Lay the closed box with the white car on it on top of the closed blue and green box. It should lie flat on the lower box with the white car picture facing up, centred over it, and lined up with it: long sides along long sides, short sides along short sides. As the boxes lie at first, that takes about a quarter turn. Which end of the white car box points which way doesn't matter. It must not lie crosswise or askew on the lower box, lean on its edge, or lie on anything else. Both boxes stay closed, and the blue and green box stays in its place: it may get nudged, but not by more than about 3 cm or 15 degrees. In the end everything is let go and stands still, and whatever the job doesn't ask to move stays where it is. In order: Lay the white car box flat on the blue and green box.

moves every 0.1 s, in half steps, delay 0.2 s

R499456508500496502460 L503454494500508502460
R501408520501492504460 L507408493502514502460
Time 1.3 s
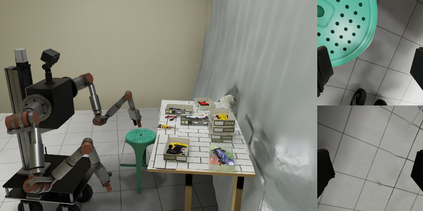C521 R427752584531595496549481415072e352727559 L455754804525597495549483415072e385732786 E500526

R507386523502492502467 L515388492504516499467
R506386525502490502483e583426484 L513388490502516500483
R505386523502490502493e580416479 L515386490502518500493
R505386520500490502500 L515388492502518502500
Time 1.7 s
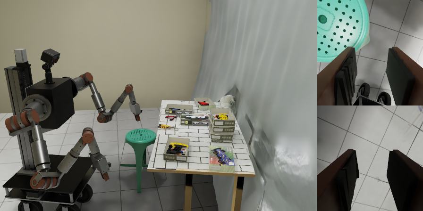C521 R425732589527596499554484418022e364718559 L456734801522597493538485409022e397722783 E500526

R505386523500492502500 L512388486500516502500
R506386525502492502500e565398489 L509388481500514502500
R506386525502490502500e550376467 L510388484500516502500
R502386518500490502500 L508388485500516502500
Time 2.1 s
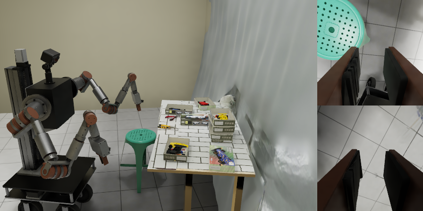C521 R424710593522597500560487421020e379700557 L459710799520598494525488404021e410699771 E500526

R501386522500490502500 L508388485500516502500
R501386524500490502500e527374492 L510390486500518502500
R501384522500490502500e520374497 L510392486504516497500
R502426514 L503432494500510500500
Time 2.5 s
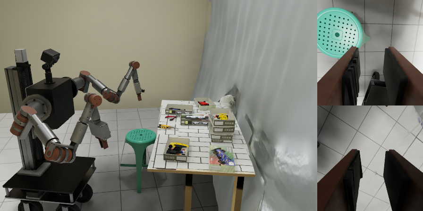C521 R424688598519598501566488426020e387677554 L462687796517598492512490401021e415675764 E500526

R502430516502494502500 L505438493506510497500
R499450510e494432487 L501452496501506504500
R500430516502494500500e496410488 L503440494504508497500
R497448506 L501454496500508502500
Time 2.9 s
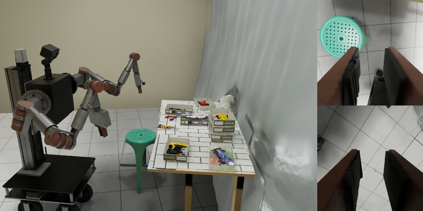C521 R425674601517598503570490429020e388660553 L463673794518598494505493400021e416660763 E500526

R501472508 L498474498495504509500
R498450512501496504500e495428491 L501454496502506500500
R499450510e492420483 L502450498500508502500
R503472504 L498476498497504506500
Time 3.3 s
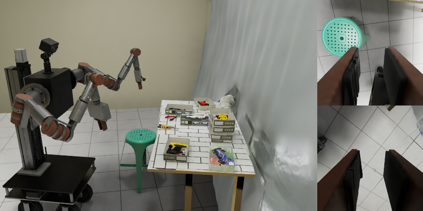C521 R423666602514599503572492431020e387649551 L463665793517598493500493400021e416651763 E500526

R500494502 L496496503
R500496502
R501496504
R503496504
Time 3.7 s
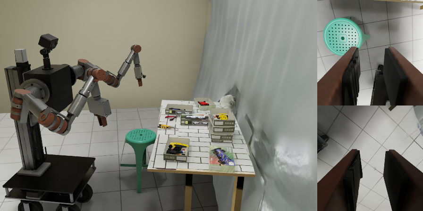C521 R424662602515599503572491431020e386641549 L463661793515599492498492400021e416646763 E500526

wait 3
L502498500e500498502
L510494497501504496500e503500504
L519490493501512494500e505500507
L529486492503518492500e510500511
L537480487505522489500e510500515
L542476482506526487500e512502516
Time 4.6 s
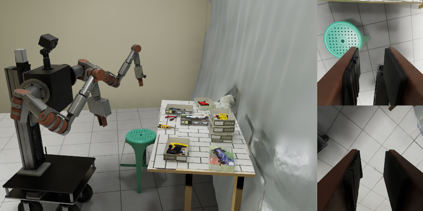C521 R424662602515599503572492431020e386641549 L467660791517598491490493401021e417647764 E500526

L545476476508532485500e513504518
L548476469508536485500e515504522
L548476465510540486500e518502526
L545476459512544486500e518502526
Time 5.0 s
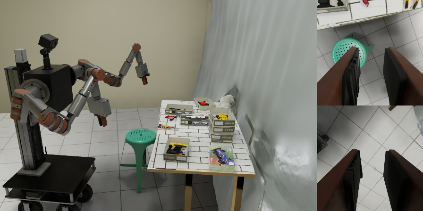C521 R424662602515599503572492431020e386641549 L476655786526596491467500406021e420647768 E500526

L542480452512546488500e518502528
L535488445513548490500e518504530
L526496442513550494500e519504532
L520504441514552498500e519502532
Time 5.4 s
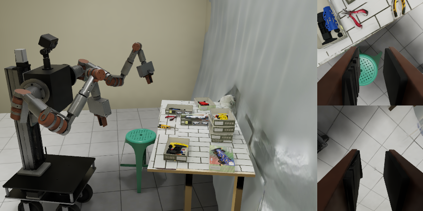C521 R424662602515599503572492431020e386641549 L485651775531594489437512423021e423648774 E500526

L512512440514552500500e517502532
L502522439514552502500e517504532
L492534443515552508500e517504532
L483544448514550512500e515502532
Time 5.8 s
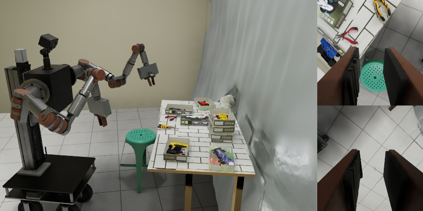C521 R424662602515599503572492431020e386641549 L487654761527595487412518456021e427648780 E500526

L474550455514546514500e515502532
L467558464513544518500e513502533
L462562471513542520500e512502531
L457562478511538523500e510500529
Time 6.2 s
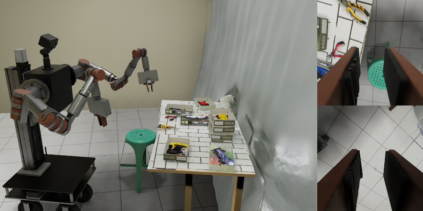C521 R424662602515599503572492431020e386641549 L482664751511599489401510492021e430649787 E500526

L454564488510534525500e510500527
L451562495510530527500e510502527
L449558499508526527500e507500523
L452552505506522525500e507502523
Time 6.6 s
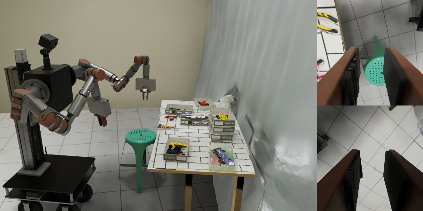C521 R424662602515599503572492431020e386641549 L471678747491599496402492518021e432649792 E500526

L455546508505518523500e505502522
L457540510505516522500e504500518
L461536511505512522500e504500516
L467528511504510518500e504500514
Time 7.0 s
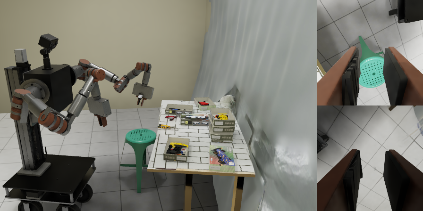C521 R424662602515599503572492431020e386641549 L461688748473596502409474532021e433650797 E500526

L475520510502508514500e503500510
L483514506501504510500e501502508
L491508505501500506500e501500506
L496504503e501500504
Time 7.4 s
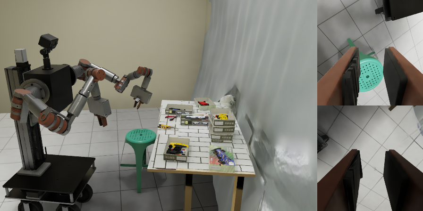C521 R424662602515599503572492431020e386641549 L456692749463593505414464537021e434650799 E500526

hold
hold
hold
hold
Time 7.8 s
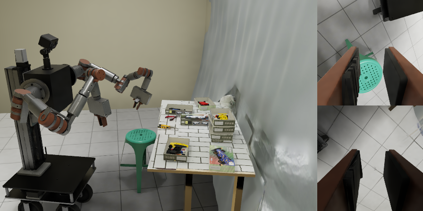C521 R424662602515599503572492431020e387641551 L455693750462592505415463537021e434650799 E500526

R506504513e505502507
R523518547502496498500e520508529
R542536595503492495500e539516559
R552554640501490494500e553522591
R552566676501486492500e559522617
R543572704500480488500e556522637
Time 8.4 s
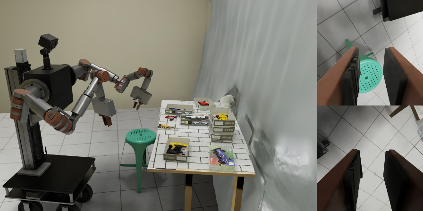C521 R432670620518598505574490433020e392644562 L455693749462592505415463537021e434650799 E500526

R529574718496476484500e548520651
R513570720495474479500e535514657
R496560713497474476500e520508651
R481548695497474476500e508504640
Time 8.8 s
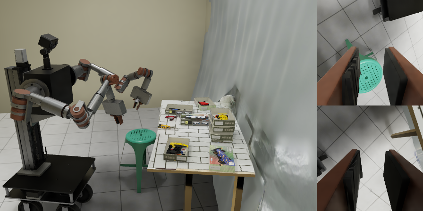C521 R440685664529595508581479446020e402648590 L455693749462592505415463537021e434650799 E500526

R475536665497474476500e499502621
R473524627497478480500e495500592
R480512575498488488500e494498555
R492504527499496496500e497498521
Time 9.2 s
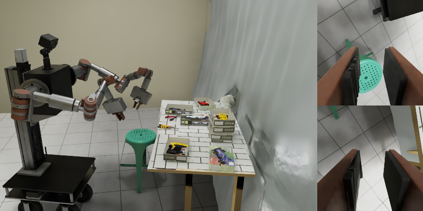C521 R436693700543589513585464462020e404649614 L455693750462592505415463537021e434650799 E500526

R499500504
hold
hold
hold
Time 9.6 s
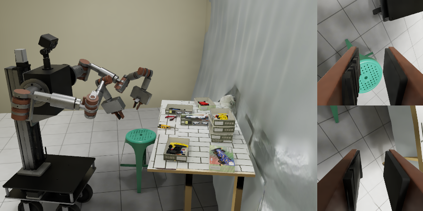C521 R435694703545588513585463463020e404649619 L455693750462592505415463537021e434650799 E500526

B505499501
B510498503
B514498504
B518497505
B519496506
B520496506
B520496507
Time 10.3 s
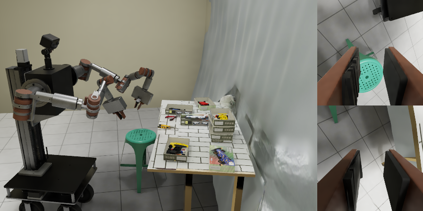C521 R439694703545588514585463464020e407649619 L459693750462592505415463536021e437650799 E500526

B520496507
B520496507
B520496506
B520496507
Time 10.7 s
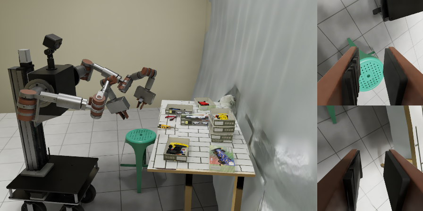C521 R444694704544588514586463465020e413649619 L463693750462592505414463535021e441650800 E500526

B520496507
B520496506
B520496507
B520495507
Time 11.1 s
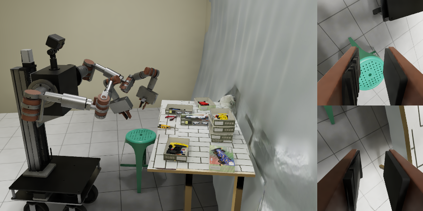C521 R449694704544588515586463466020e420649619 L468693751462592504414463534021e445650800 E500526

B520495506
B520495506
B520496507
B519496507
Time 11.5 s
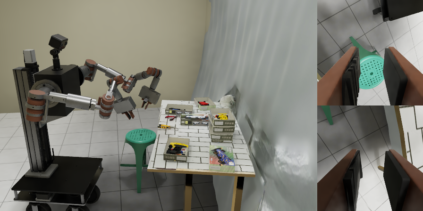C521 R454694704544588515587463467020e426649618 L472693751462592504413463533021e449650800 E500526

B519496507
B519496507
B520496506
B520496506
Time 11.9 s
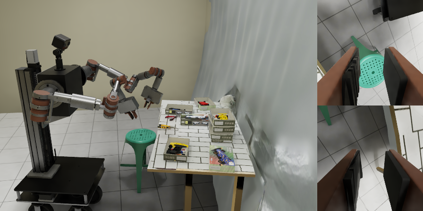C521 R459694705544588516587463468020e432649619 L476693752462592503413463532021e453650800 E500526

B520496507
B520496507
B520496507
B520496507
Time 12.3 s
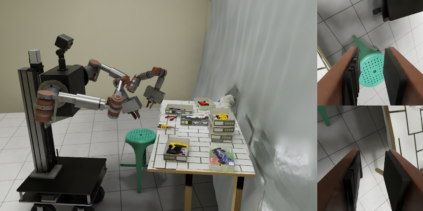C521 R464694705544588516587463469020e438649619 L481693753461592503413463531021e456650801 E500526

B520495506
B520495506
B520495506
B520496507
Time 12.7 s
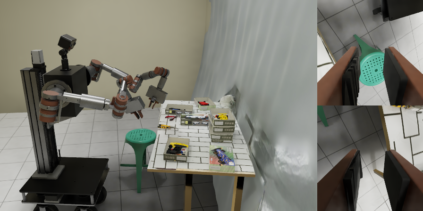C521 R469694706543588517588463470020e444649619 L485693753461592502412463530021e460650801 E500526

B520496507
B520496507
B519496507
B519496506
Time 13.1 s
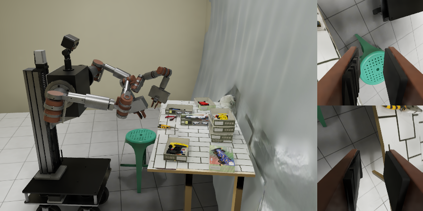C521 R474694706543588517588463471020e450649619 L490693754461592502412463529021e464650802 E500526

B519496506
B520496506
B520495507
B520495507
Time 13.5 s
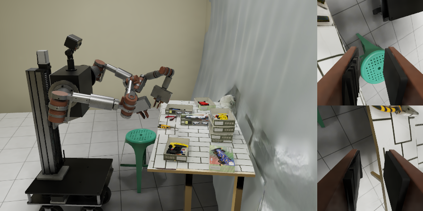C521 R479694707543588518588463472020e456649620 L494693755461592501412463528021e468650802 E500526

B520495507
B520496507
B520496506
B520496506
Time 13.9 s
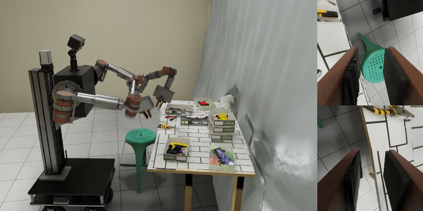C521 R484694708543588518589463473020e462649620 L499693756461592501411463527021e472650803 E500526

B520496507
B520496507
B519496507
B519495506
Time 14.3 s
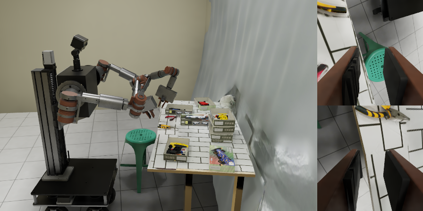C521 R489694708543588519589463474020e468649620 L503693757461592500411463526021e476650803 E500526

B519495506
B520495506
B520496507
B520496507
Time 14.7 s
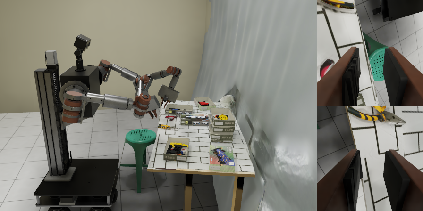C521 R494694709542588519589463475020e474649621 L507693758461592500411463525021e480650804 E500526

B520496507
B520496507
B520496506
B520496506
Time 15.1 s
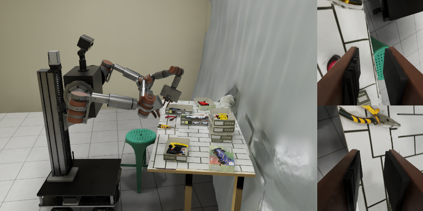C521 R499694710542588520590463476020e480649622 L512693759461592500410463524021e483650805 E500526

B520496506
B519496507
B519496507
B519496507
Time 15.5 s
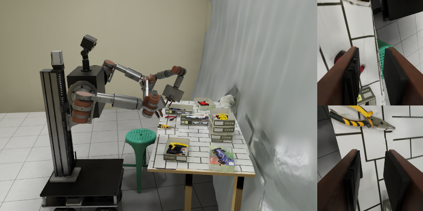C521 R504694711542588520590463477020e486649622 L516693760461592499410463523021e487650806 E500526

B520496507
B520496506
B520496506
B520496506
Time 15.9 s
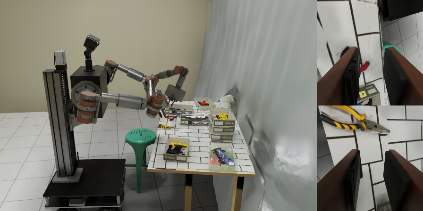C521 R509694712542588521590463478020e492649623 L521693761461592499410463521021e491650806 E500526

B520496507
B520496507
B520496507
B520496506
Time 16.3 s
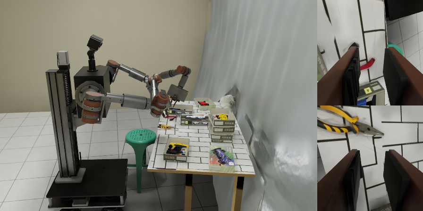C521 R514694713541588521590463479020e498649624 L525693762461592498410463520021e495650807 E500526

B519496506
B519496506
B519496507
B520497507
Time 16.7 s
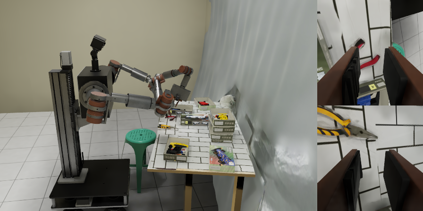C521 R519694714541588522591463480020e504649625 L529693763461592498409463519021e499650808 E500526

B520497507
B520497507
B520497506
B520497506
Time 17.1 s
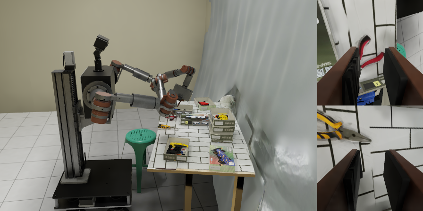C521 R524694715541588522591463482020e510649626 L534693765461592497409463518021e502650809 E500526

B520497506
B520498507
B520498507
B520498507
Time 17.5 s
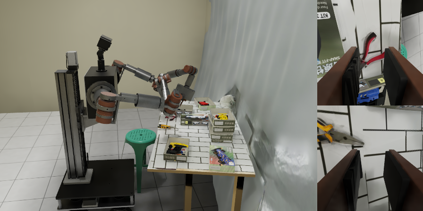C521 R528694716541588523591463483020e516649627 L538693766462592497409463517021e506650809 E500526

B520498507
B520498507
B520497506
B520497506
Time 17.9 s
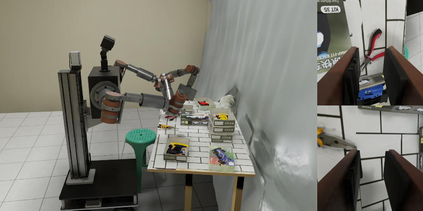C521 R533694717540588523591463484020e522649628 L542693767462592496409463516021e510650810 E500526

B520497506
B520498506
B520498507
B520498507
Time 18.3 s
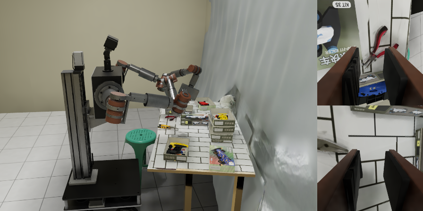C521 R538694719540588524592463485020e528649629 L546693768462592496408463515021e514650811 E500526

B520498507
B520498507
B520498507
B521497506
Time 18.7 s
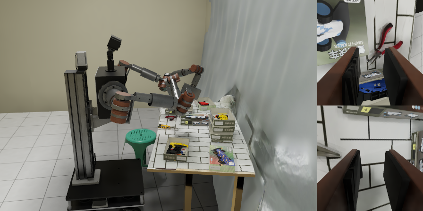C521 R543694720540588524592463486020e534649630 L551693770462592495408463514020e517650813 E500526

B521497506
B521497506
B520498507
B520498507
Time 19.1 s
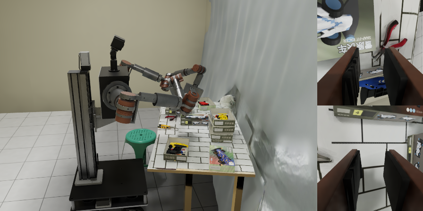C521 R548694722539588525592463487020e540649632 L555693772462592495408463513020e521650814 E500526

B520498507
B520498507
B520497506
B520497506
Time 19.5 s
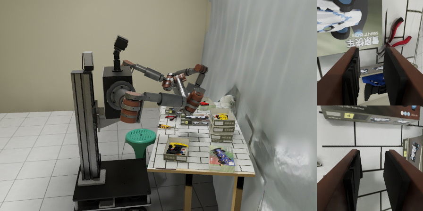C521 R553694723539588525592463488020e546649633 L559693773462592494408463512020e525650815 E500526

B520497506
B520498507
B520498507
B520498507
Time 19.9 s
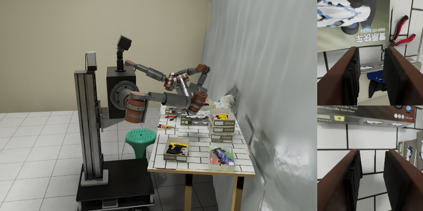C521 R558694725539588526592463489020e552649635 L563693775462592494408463511020e529650816 E500526

B520498507
B520497506
B520497506
B520497507
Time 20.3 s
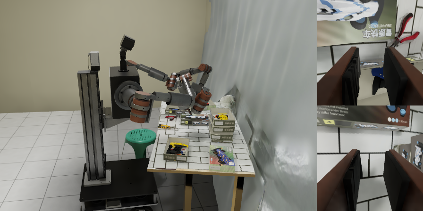C521 R562694727538588526592463490020e557649636 L567693777462592494408463509020e532650818 E500526

B520497507
B520498507
B520498507
B521498506
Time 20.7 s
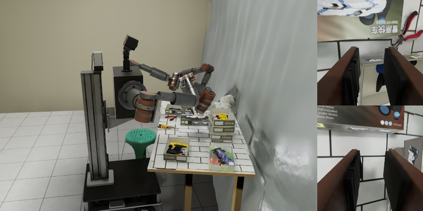C521 R567694728538588527592463492020e563649638 L572693778462592493408463508020e536650819 E500526

B521498506
B516498505
B511499503
B506500502
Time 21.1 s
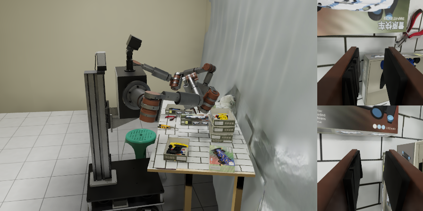C521 R572694730538588527593463493020e568649639 L576693780462592493408463507020e539650820 E500526

hold
hold
hold
hold
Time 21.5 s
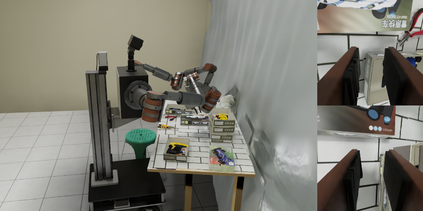C521 R573694730538588527593463493020e570649640 L577693781462592493408463507020e540651821 E500526

R495508507 L493508503
R491518515 L487516504
R489520514 L487520504
R489518512 L489520504
R489516512 L489518504
R490516510 L489516504
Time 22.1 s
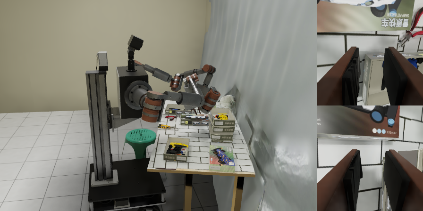C521 R572697733538588527592462493020e569651642 L574697782462592492408463507020e539654823 E500526

R492512509 L491512502e497502516
R497512505500498500500 L496512501e499498514
R497514504 L497512504
R498514502 L498512502
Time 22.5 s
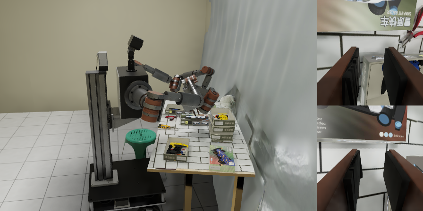C521 R570700735538588528592463493020e568652643 L572700782462592492408462507020e538657825 E500526

R498512500 L498512502
R498510502 L498510502
R500510502 L498510500
R500510502 L498510500
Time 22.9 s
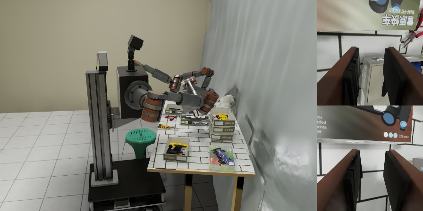C521 R570702735538588528592462493020e567654643 L572702782462592492408462507020e538658826 E500526

R498508500 L498508502
R498506500 L500506502
R500506502 L500506500
R500506502 L500506500
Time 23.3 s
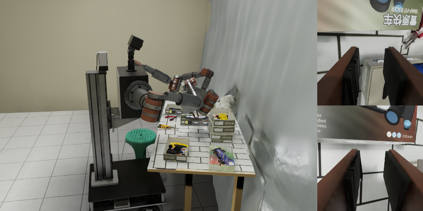C521 R570704735538588527592462493020e567655643 L572704782462592492408462507020e537659826 E500526

R500506500 L500506500
R500504500 L498504500
R498504500 L498504500e500494508
R498504502 L500504502e500494508
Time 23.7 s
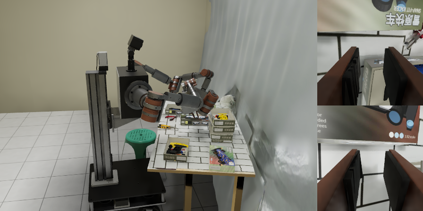C521 R570705735538588528592462494020e567655644 L571705782462592492408462507020e537659827 E500526

R500506502 L499504504
R500504500 L500504500
R500504500 L498504500
R500504500 L498504500
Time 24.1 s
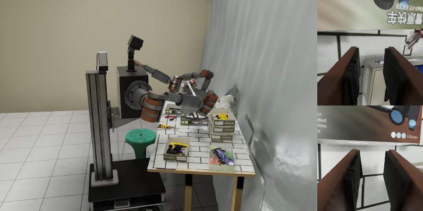C521 R569706736538588528592462494020e567656644 L572706782462592492408462507020e537659828 E500526

R500504500 L500504500
R498506502 L500504500
R498504500
hold
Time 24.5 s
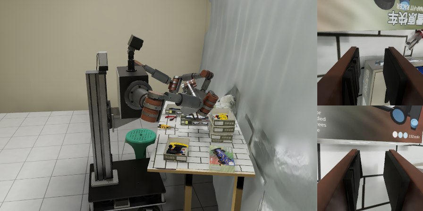C521 R569707736538588528592462494020e566656644 L571707782462592492408462507020e537660828 E500526

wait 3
R500510502 L500512500
R500522502 L500524500
R500524500 L498524500
R500522500 L498522500
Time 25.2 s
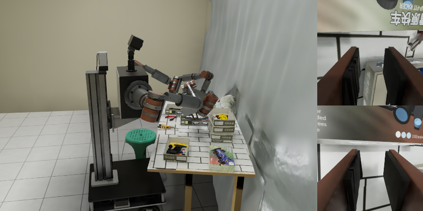C521 R569710736538588528592462494020e566658643 L571709782462592492408462507020e536661828 E500526

R500518500 L498518500
R500516500 L500516500
R500516502 L500516498
R500514502 L498516498
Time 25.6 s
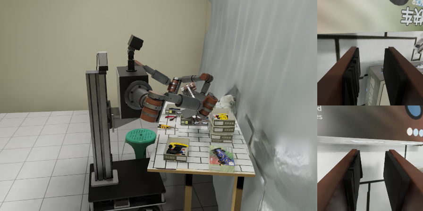C521 R569714736538588528592462494020e566660643 L571713782462592492408462507020e536663828 E500526

R500512502 L500514498
R500512500 L500510500
R500512500 L498510500
R500508500 L500508498
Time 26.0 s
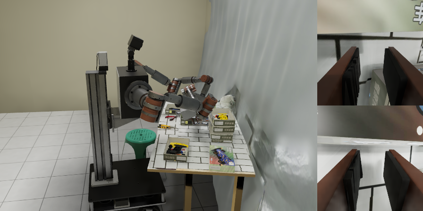C521 R569717736538588528592462494020e565661643 L571716782462592492408462506020e535664828 E500526

R500506502 L501506496
R499506506 L499506496
R499504506 L499504496
R501504504 L499504496
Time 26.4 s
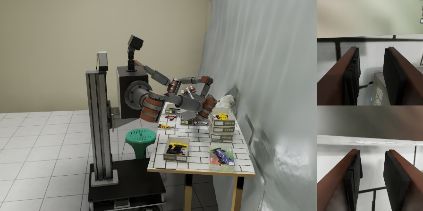C521 R569718737538588528592462493020e565662643 L571718781462592492408462506020e535665827 E500526

R501504504 L501504496e498510489
R499504504 L501504496e498510489
L499502496
R502500502 L499500496
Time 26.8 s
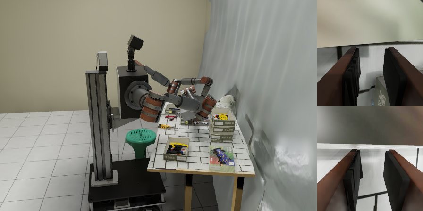C521 R569719738538588528592463493020e564662644 L571719780462592492408463506020e535666826 E500526

R501500504 L499500496
R501500504 L499500496
R499500506 L501500496
R499498506 L501500496
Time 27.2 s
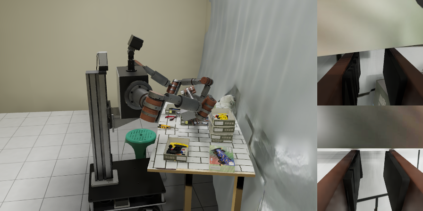C521 R569720738538588527592463493020e564662645 L571719780462592492408462507020e535666825 E500526

hold
R502498502 L499498496
R501498504 L499498496
R499498504 L501498496
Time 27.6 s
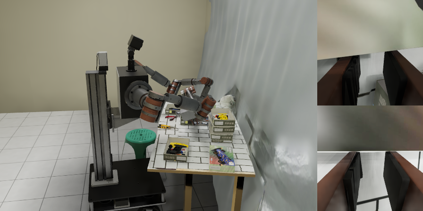C521 R569720739538588527592463493020e563662645 L571719780462592493408462506020e535667825 E500526

R499498504 L501496496
L499498496
hold
hold
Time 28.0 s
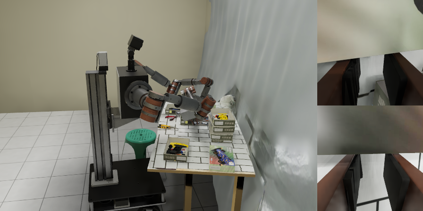C521 R569720739538589527593463493020e563662646 L571719779462592493408462505020e535666824 E500526

hold
R501494506 L501494496
R500490510 L500490490
R499486506 L500486492
R499480504 L499482496
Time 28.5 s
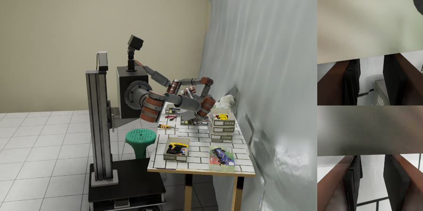C521 R570720740538589526593463493020e563662646 L571719779462592494408462504020e535666824 E500526

R501470504 L500472498
R501462504 L500464498
R501452504 L501456496
R500444502 L501448496
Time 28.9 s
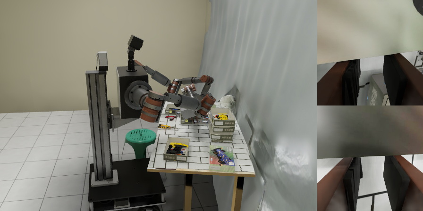C521 R570715740537589525593463493020e563659647 L571713779462592494408462504020e536663824 E500526

R500444502 L501448496
R501448504 L501450496
R501458504 L501462496
R501468504 L500472498
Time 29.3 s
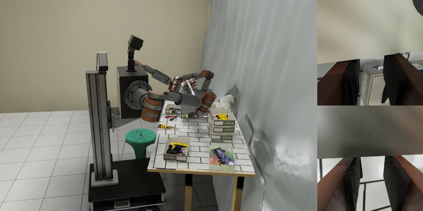C521 R570705739537589525593463493020e564654648 L571703779462592494408462504020e538659824 E500526

R499482504 L498486498
R499492504 L501494496
hold
hold
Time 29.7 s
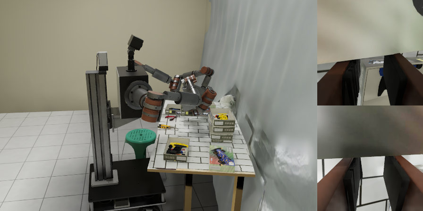C521 R570701740538589525593463493020e565652649 L571699779462592494408462504020e538657823 E500526

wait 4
R493498496502496498500 L487500491500498500500
R485498493502492498500 L476500487500494500500
R483498493502490500500 L472500486498494500500
R485496491502490500500 L474500487498494500500
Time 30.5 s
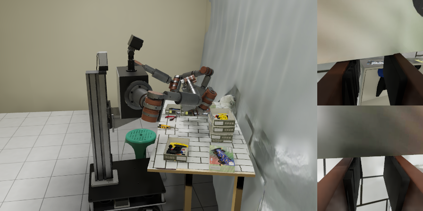C521 R568701739537589527593463495020e565652647 L569699778462592494407462501020e538658824 E500526

R485496491500492500500 L474500487498494500500e494508521
R484498491500492500500 L474500487498494500500e495504524
R483498493500492498500 L474500489498494500500
R487498493500492498500 L478500487
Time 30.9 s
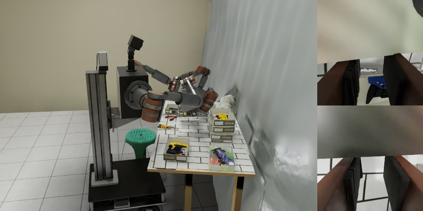C521 R565701736535589529593463500020e567653645 L563699776463592491407463496020e536661827 E500526

R487496491502492500500 L478500487500494500500
R488496489502490500500 L477500483500492500500
R488498487500490500500 L475500481498492500500e497500516
R488498487500490500500 L475500481498492500500e496498518
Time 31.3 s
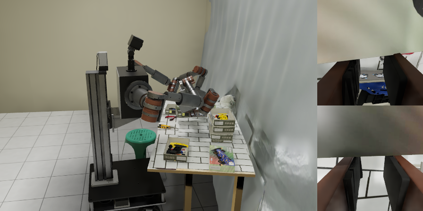C521 R562701734534589531593463505020e568653642 L559699773464593489408463490020e535664829 E500526

R488498489500490498500 L476500485498494500500
R488498487500490498500 L477498481498494500500
R488496487502488500500 L477500481500492500500
R492496490502490500500 L481500484500494500500
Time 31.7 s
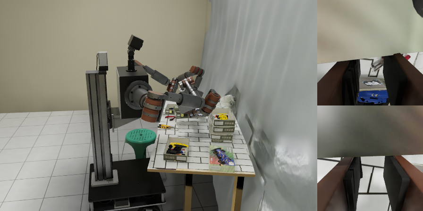C521 R560701731532589533592463512020e570654639 L554699770465593486408463485020e534665831 E500526

R494498489500492500500 L483500482498494500500
R493498486500490500500 L482498478498492500500e499502506
R495498485500488500500 L480498476498490500500e499500504
R495498485500488498500 L482500478498490500500
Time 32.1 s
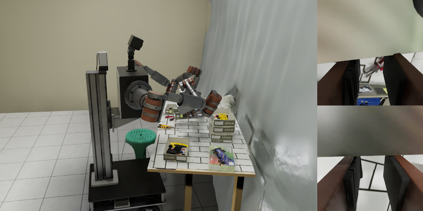C521 R558701727529589535591463518020e572654635 L550699766465592484410463479020e533667831 E500526

R495498485502488498500 L482500476498492500500
R495496483502488500500 L480500476500490500500
R495498485500490500500 L484498478500492500500
R499498485500488500500 L486498477498492500500
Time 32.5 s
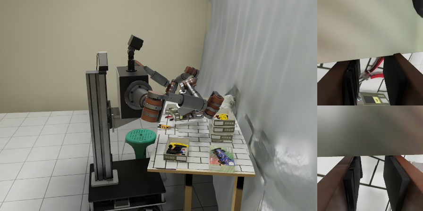C521 R557701724526589538589463525020e574655630 L546699761467593481412463471020e533668831 E500526

R501498484500486500500 L489500473498490500500
R502496482500488498500 L489500471498490500500
R502496482502488498500 L489498471498490500500
R504498482502486500500 L487500471500490500500
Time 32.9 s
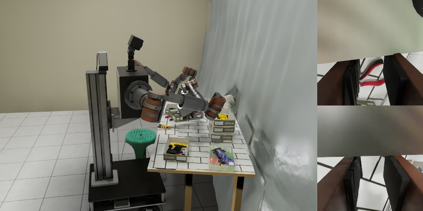C521 R557701720523589539587463532020e575655624 L543699756468592479414462465020e532670829 E500526

R504498480500488500500 L487500471498490500500
R500498488500492500500 L494498480
R504498489500492500500 L498498481498494500500
R509496485502488500500 L497498473500490500500
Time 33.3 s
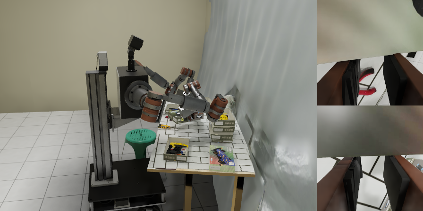C521 R558701716520589541584463539020e577655618 L540700751470592476417462459020e532672827 E500526

R510496482502488500500 L496500471500490500500
R510498482500488500500 L498500471498490500500
R507498485500488500500 L497498473498490500500
R507498487502490500500 L497498475500492500500
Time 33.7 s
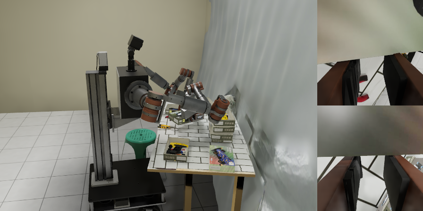C521 R560701712516589542581463546020e578655612 L540700746471592474421462452020e532673824 E500526

R506498489502492500500 L498498479500494498500
R506498489500494500500 L500498482498496498500
R506496491500494500500 L502498482498496500500
R507496493502492500500 L503500484498496500500
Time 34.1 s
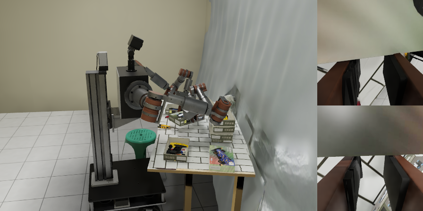C521 R562701709513589543578463551020e579654607 L539700742474593473424463447020e532673821 E500526

R507498493502492500500 L503500484498496500500
R505498493 L503498486500496500500
R503498495500496500500 L502498488500496500500
R503498496500494500500 L502498488498496498500
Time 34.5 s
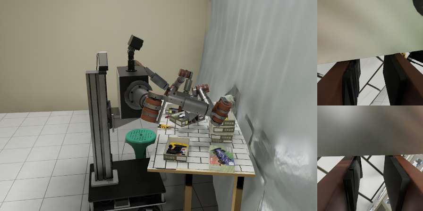C521 R564701707511589544576463554020e579654604 L539700739474592471426462444020e533674820 E500526

R503498496 L502498488
R503498496500496500500 L502500490500498500500
R502496498 L502498492
R502496498502496498500 L502498492498498500500
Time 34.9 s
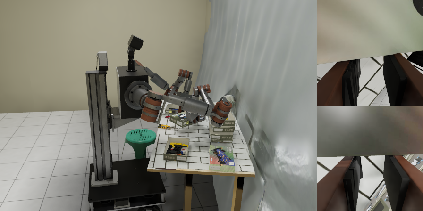C521 R565701706510589544574464556020e579654602 L540700737475592471428462442020e533674818 E500526

R500498498 L502498492
R500498498 L501500494500498500500
R500498500500496500500e503490495 L501500494e496508489
R500498500 L502498492e496508489
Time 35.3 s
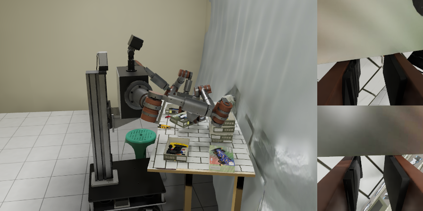C521 R565701705510589545573463557020e579654600 L540700736476592470429462441020e533674817 E500526

R502496498 L502498492498498498500
R500496498502496500500 L501498494
R500498500 L501498494
R500498500 L503498495498498500500
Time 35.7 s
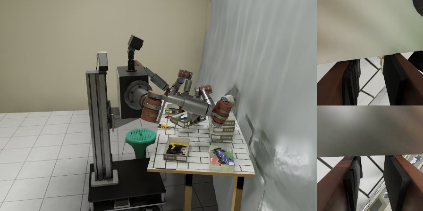C521 R566701705509589545572463559020e580653599 L540700735477593470430463440020e532675816 E500526

R500498500500498500500 L504498493
R500498498 L502500492
R500498498500496500500 L501500494500498500500
L501498496
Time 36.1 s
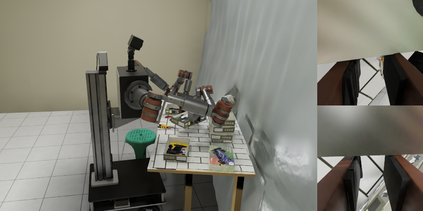C521 R567701704509589545571463560020e580653598 L540700734477592469430462439020e532675815 E500526

R498496502
R498496502
R497498504
R497498504
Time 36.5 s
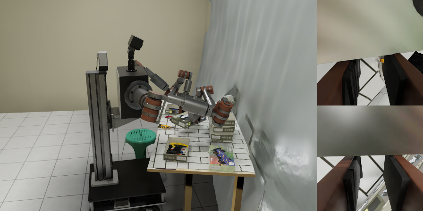C521 R567701704508589545570463560020e580653597 L540700733477592469431462438020e532675814 E500526

R498498502
hold
R497498504
R497498504
R498496502 B500495499
R498498502 B499490498
R497498504 B498486497
R498498502 B497482496
R498496502 B497481496
R497498504 B497480496
R497498504 B497480496
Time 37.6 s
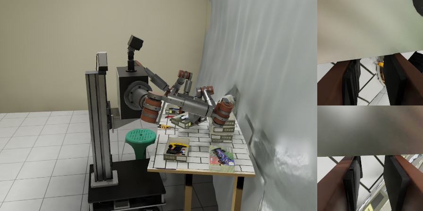C521 R567701700508589545571463560020e579653594 L540700729477592469431462438020e533675811 E500526

R498498502 B497480496
R498498502 B497480496
R498498502 B497480496
R497498504 B497480496
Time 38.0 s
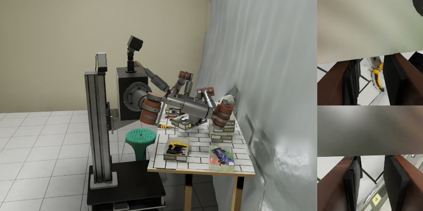C521 R567701694509589545571463560020e578653588 L540700723477592470431462439020e534675805 E500526

R497498504 B497480496
R498496502 B497480496
R498496502 B497480496
R497498504 B497481496
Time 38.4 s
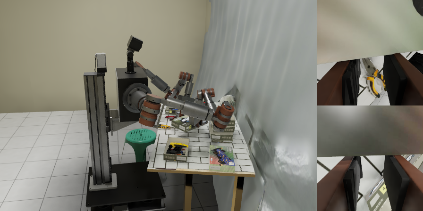C521 R567701688509589545572463559020e578653581 L541700718477592470430462439020e534675799 E500526

R495498503 B497481496
R498498502 B497481496
B497480496
R497498504 B497480496
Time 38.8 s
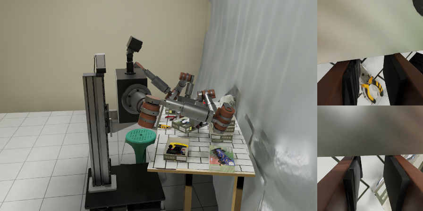C521 R567701682509589545572463559020e577653575 L541700712476592470430462440020e535675794 E500526

R497498504 B497480496
R498498502 B497480496
R498496502 B497480496
R498498502 B497480496
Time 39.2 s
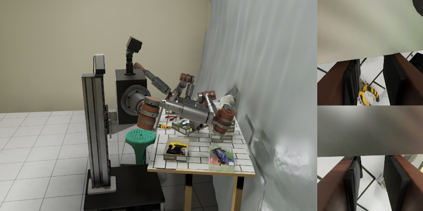C521 R566701676510589545572463558020e576653569 L541700706476592470429462440020e536675788 E500526

R498498502 B497480496
R495498503 B497480496
R497498504 B497481496
R498498502 B497481496
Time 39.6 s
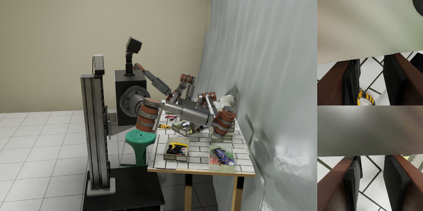C521 R566701670510589545573463558020e575653563 L541700700476592470429462441020e536675782 E500526

R498496502 B497481496
R497496504 B497480496
R497498504 B497480496
B497480496
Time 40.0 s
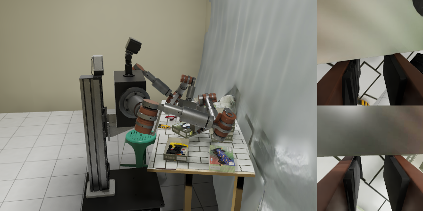C521 R566701664510589544573463557020e574653557 L541700695476592470428462441020e537675776 E500526

R498498502 B497480496
R498498502 B497480496
R498498502 B497480496
R495498503 B497480496
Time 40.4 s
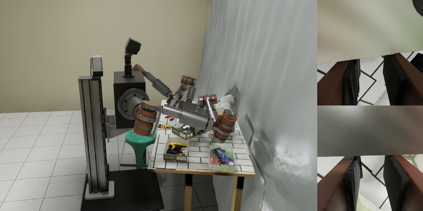C521 R566701658511589544574463557020e573653551 L541700689476592471428462442020e537675771 E500526

R497498504 B497481496
R498496502 B497481496
R498498502 B497481496
R497498504 B497481496
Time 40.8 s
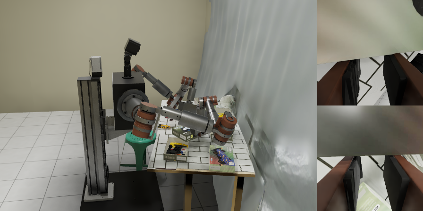C521 R565701652511589544574463556020e572653545 L541700683475592471427462442020e538675765 E500526

R498498502 B497480496
R498498502 B497480496
R496498503 B497480496
R498496504 B498480496
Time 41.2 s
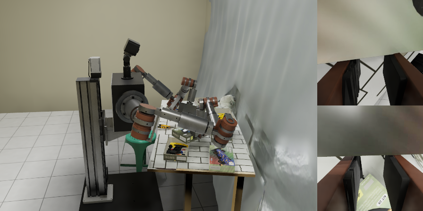C521 R565701646511589544575463555020e570653539 L540700677475592471427462443020e538675759 E500526

R498496502 B498480496
R498498502 B498480496
R498498502 B497480496
R498498504 B497481496
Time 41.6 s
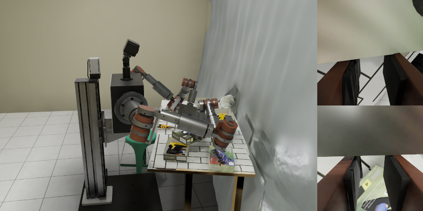C521 R565701640512589544575463555020e569653533 L540700671475592471427462443020e539675753 E500526

R498498504 B497481496
R498498502 B497481496
R498498502 B497480496
R498498504 B497480496
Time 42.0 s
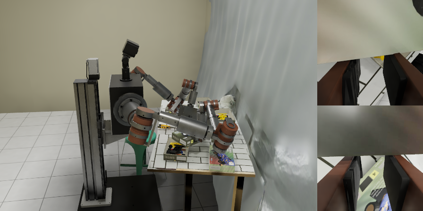C521 R564701634512589544575463554020e568653527 L540700666475592471426462444020e539675748 E500526

R496498502 B497480496
R496496502 B497480496
R498498502 B497480496
R498498504 B497480496
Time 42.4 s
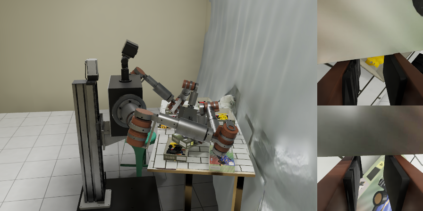C521 R564701628512589544576463554020e567653521 L540700660475592472426462445020e540675742 E500526

R498498504 B497480496
R498496502 B498485497
R498498502 B499491498
R498498504
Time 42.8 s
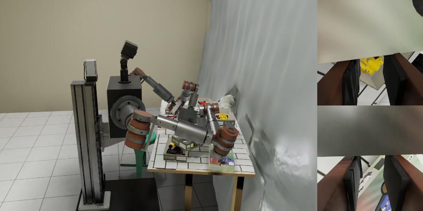C521 R563701622513589544576463553020e566653516 L539700654474592472425462445020e540675737 E500526

R498498504
R498498502
R498498502
R504498496502494500500 L505498486498496500500
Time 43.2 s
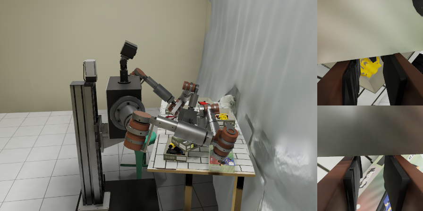C521 R563701621513589544576463553020e565653513 L539700653474592472425462445020e540675734 E500526

R513496487502488500500 L508498475498492500500
R518498484500488500500 L509498471500490498500
R518498484500488500500 L507498471500488498500
R517498486500488502500 L507498471498488500500
R515498487500488502500 L509498473498490500500
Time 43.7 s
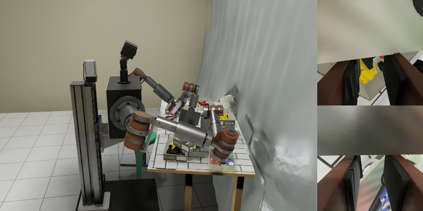C521 R567700618509589545571463559020e564652510 L541700648477593470430463439020e540675732 E500526

R517498488502488500500 L510500475500490500500
R521498488502488500500 L513500473500490498500
R521498486500488500500 L513498473498490498500
R519498488500488500500 L513498473498490500500
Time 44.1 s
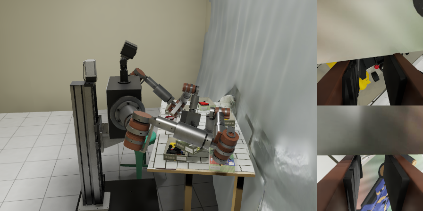C521 R571701614505589546566463565020e564652506 L543700642480593468436463433020e540674728 E500526

R521498488502488500500 L515498473500488500500
R519498490502488500500 L512498475500490500500
R519498492500488500500 L514498477500490498500
R521498492500488500500 L516498477500490498500
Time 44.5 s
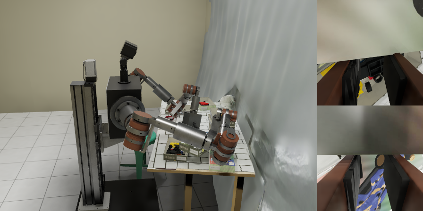C521 R576700612501589546560463571020e563652504 L545700637482592466441462428020e540674724 E500526

R523498492500488500500 L518498476498488500500
R523498492500488500500 L518498476498488500500
R523498492502486500500 L518498478500488500500
R521496494502488500500 L516498479500490498500
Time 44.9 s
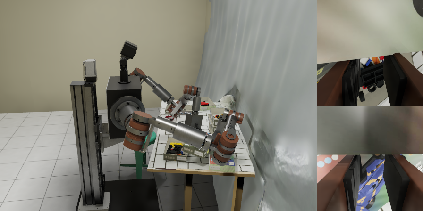C521 R581701609497589545554463576020e563652504 L549700632485592465448462423020e539673721 E500526

R520498496500488502500 L518498480500490498500
R522500498500488502500 L522500480500488500500
R524500500500488500500 L522500482498488500500
R524500498500486500500 L522500482498488498500
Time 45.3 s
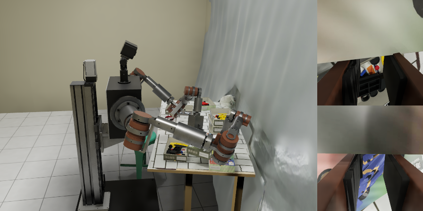C521 R586701608492589545548464580020e564652505 L552700628489593464455463419020e539671717 E500526

R524498498502486500500 L522500482500488498500e507484493
R522498500502488500500 L520500482500490500500e507482495
R522500502500490500500 L521500486500492500500
R524500504500488500500 L523502488500490500500
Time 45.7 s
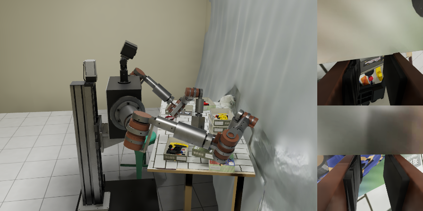C521 R592701607489589545540463584020e564652508 L556700623492592463462462415020e540670715 E500526

R524502506502488500500 L523502488500488498500
R524502506502488500500 L523504488500488498500
R520502504500488502500 L521504488500490500500
R518500506500490502500 L519502490500492500500
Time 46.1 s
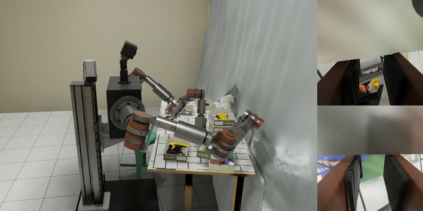C521 R598702607485589544532462587020e565651513 L561701621495592462469463412020e540668713 E500526

R516500506500492500500 L515500491500494498500
R513500507500494500500 L515502493500494498500
R511502507502492500500 L516504496500494500500
R511502507502492500500 L514502497498494500500
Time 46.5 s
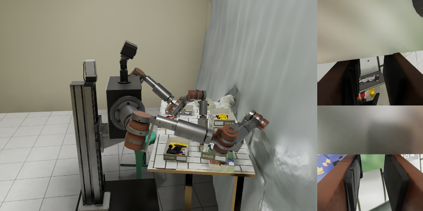C521 R602702608482589542527463589020e566650518 L564702619498593462474463411020e540667711 E500526

R509502507500494500500 L512500497498494498500
R507500509500494500500 L512502499500496498500
R507500507 L512502499500496500500e506490503
R505500507500496500500 L510502497
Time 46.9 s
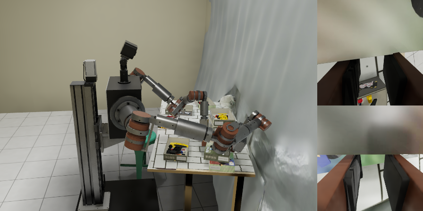C521 R605703609480589542524463590020e566649523 L566703618499592462478462410020e540667711 E500526

R505500507500494500500 L510502499500496498500
R506500505 L508500499
R504500504 L508500499
R504500504502496500500 L508500499500498500500
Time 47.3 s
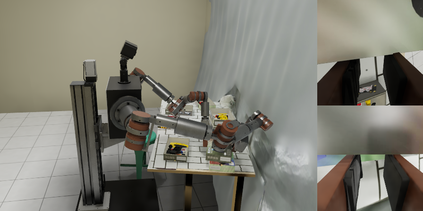C521 R606704609479589541521463590020e567648526 L568703618500592462481462409020e540666711 E500526

R502498504 L506500499
R502498504 L506500499500498500500
R502500504500496500500 L508500501
R502500504 L506500501500498498500
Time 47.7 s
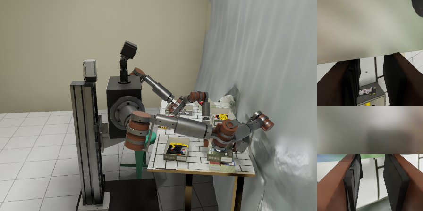C521 R608704609479589541520463591020e567648528 L569703617500592462482463409020e540666711 E500526

R502498504 L506500499
R502498504500496500500 L506500499500498498500
R502500504 L506500501
R502500504 L506500501
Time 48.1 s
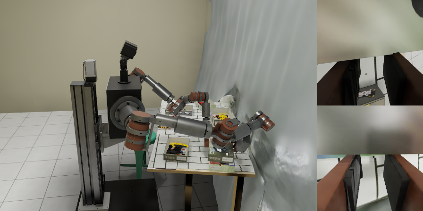C521 R609704610478589541518463591020e567647530 L570704617502592462483463409020e540666711 E500526

R502500502500498502500 L506500499500498500500
R502498504 L506500499
R502498504502496500500 L506500499
R502500504 L506500501
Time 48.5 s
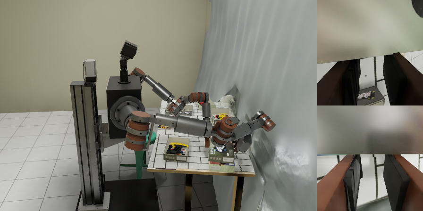C521 R609704610477589540517463591020e567646532 L570704617502592462485463408020e540666710 E500526

L504498500
R498498502
R496498502
R498498502
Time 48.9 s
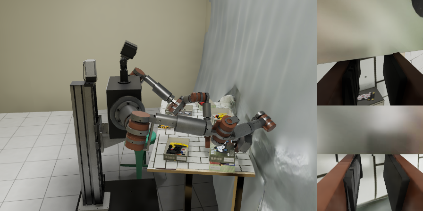C521 R610704610477589540517463591020e567646533 L571704617502592462485463408020e540666710 E500526

hold
R498498502
R496498502
hold
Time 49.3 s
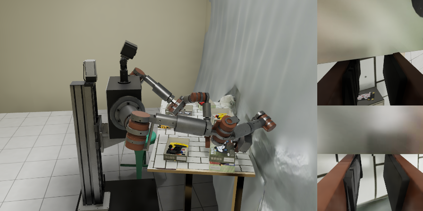C521 R610704610477589540517463591020e567646533 L571704617502592462485463408020e540666710 E500526

hold
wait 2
R498502504500496500500 L502502500500496498500
R499504506 L502504498
R497504506 L502506498500498500500
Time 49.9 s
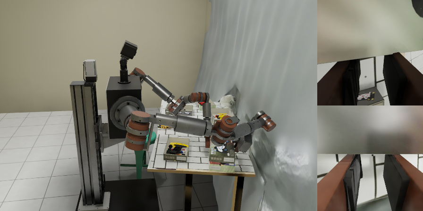C521 R610705610477589540516463591020e567646533 L571704617503592462486463408020e540666710 E500526

R498504504500496500500 L502504500500498500500
R498502504 L502504500
R497502506500496500500 L502504498500496500500
R498502504 L502504498
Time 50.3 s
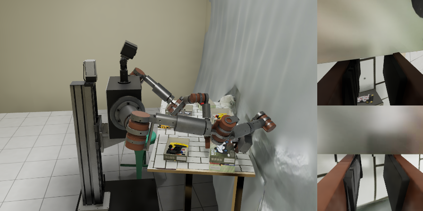C521 R610706611476589539514463592020e566645535 L571705616503592462488463408020e539667710 E500526

R498502504 L502502500
R498504502 L504504502
R498504502 L502504500
R498504502 L502504500
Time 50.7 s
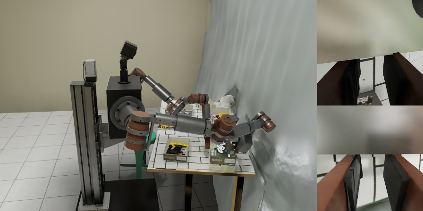C521 R610706611476589539513463592020e566645536 L571706616503593462489463408020e539667710 E500526

R498504502 L502504500
R496504502 L502504500
R496504502 L504504500
L502502502
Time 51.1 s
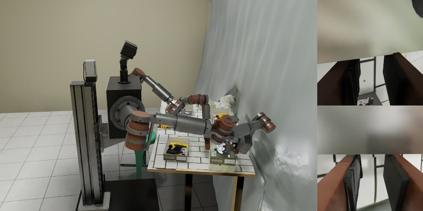C521 R610708611476589539513463592020e566646536 L571707616503593462489463408020e539668710 E500526

hold
hold
hold
hold
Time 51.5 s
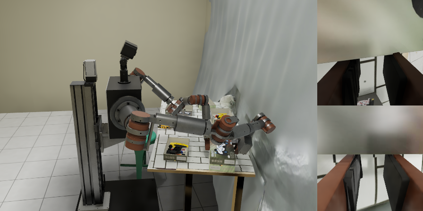C521 R610708611476589539513463592020e566646537 L571708616503592462489463408020e539668710 E500526

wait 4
R508500501 L494500501
R518500500 L484500502
R514484501 L486488503
R508472503 L492476501
R506444501 L496444500
R504418500 L496418500
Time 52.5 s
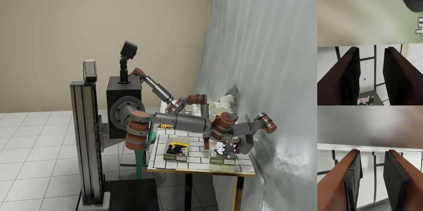C521 R611706611475588539513463592020e566642540 L569705617505592462489463408020e539667710 E500526

R508400501 L496400500
R510392499 L494394499
R510404501 L492404497
R512418501 L490420499
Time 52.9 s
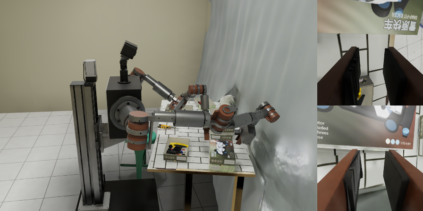C521 R612687611474588539513463592020e566632544 L568687618505593462489463408020e542658708 E500526

R508454503e481442548 L496456500
R502482504e490474525 L500486498
hold
hold
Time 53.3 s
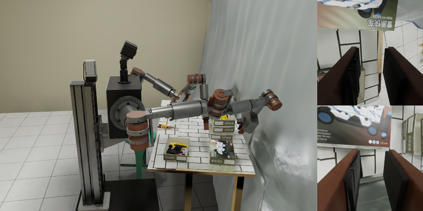C521 R613676612474588539512463592020e564620550 L567676617505592462489463408020e543651706 E500526

hold
hold
hold
hold
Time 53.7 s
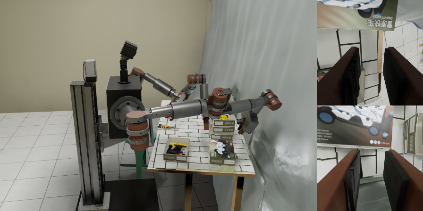C521 R613676612474588539512463592020e563620550 L567676617505592462489463408020e543651706 E500526

hold
hold
hold
hold
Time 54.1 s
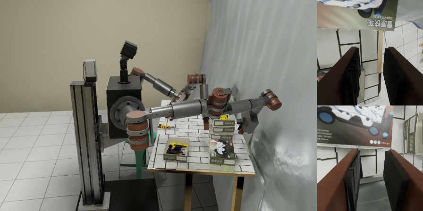C521 R613676612474588539512463592020e563620550 L567676617505592462489463408020e543651706 E500526

hold
hold
hold
hold
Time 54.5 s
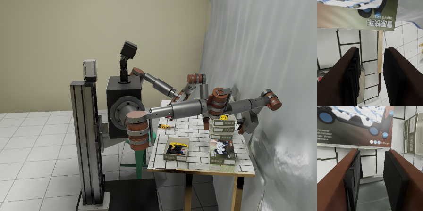C521 R613676612474588539512463592020e563620550 L567676617505592462489463408020e543651706 E500526

done
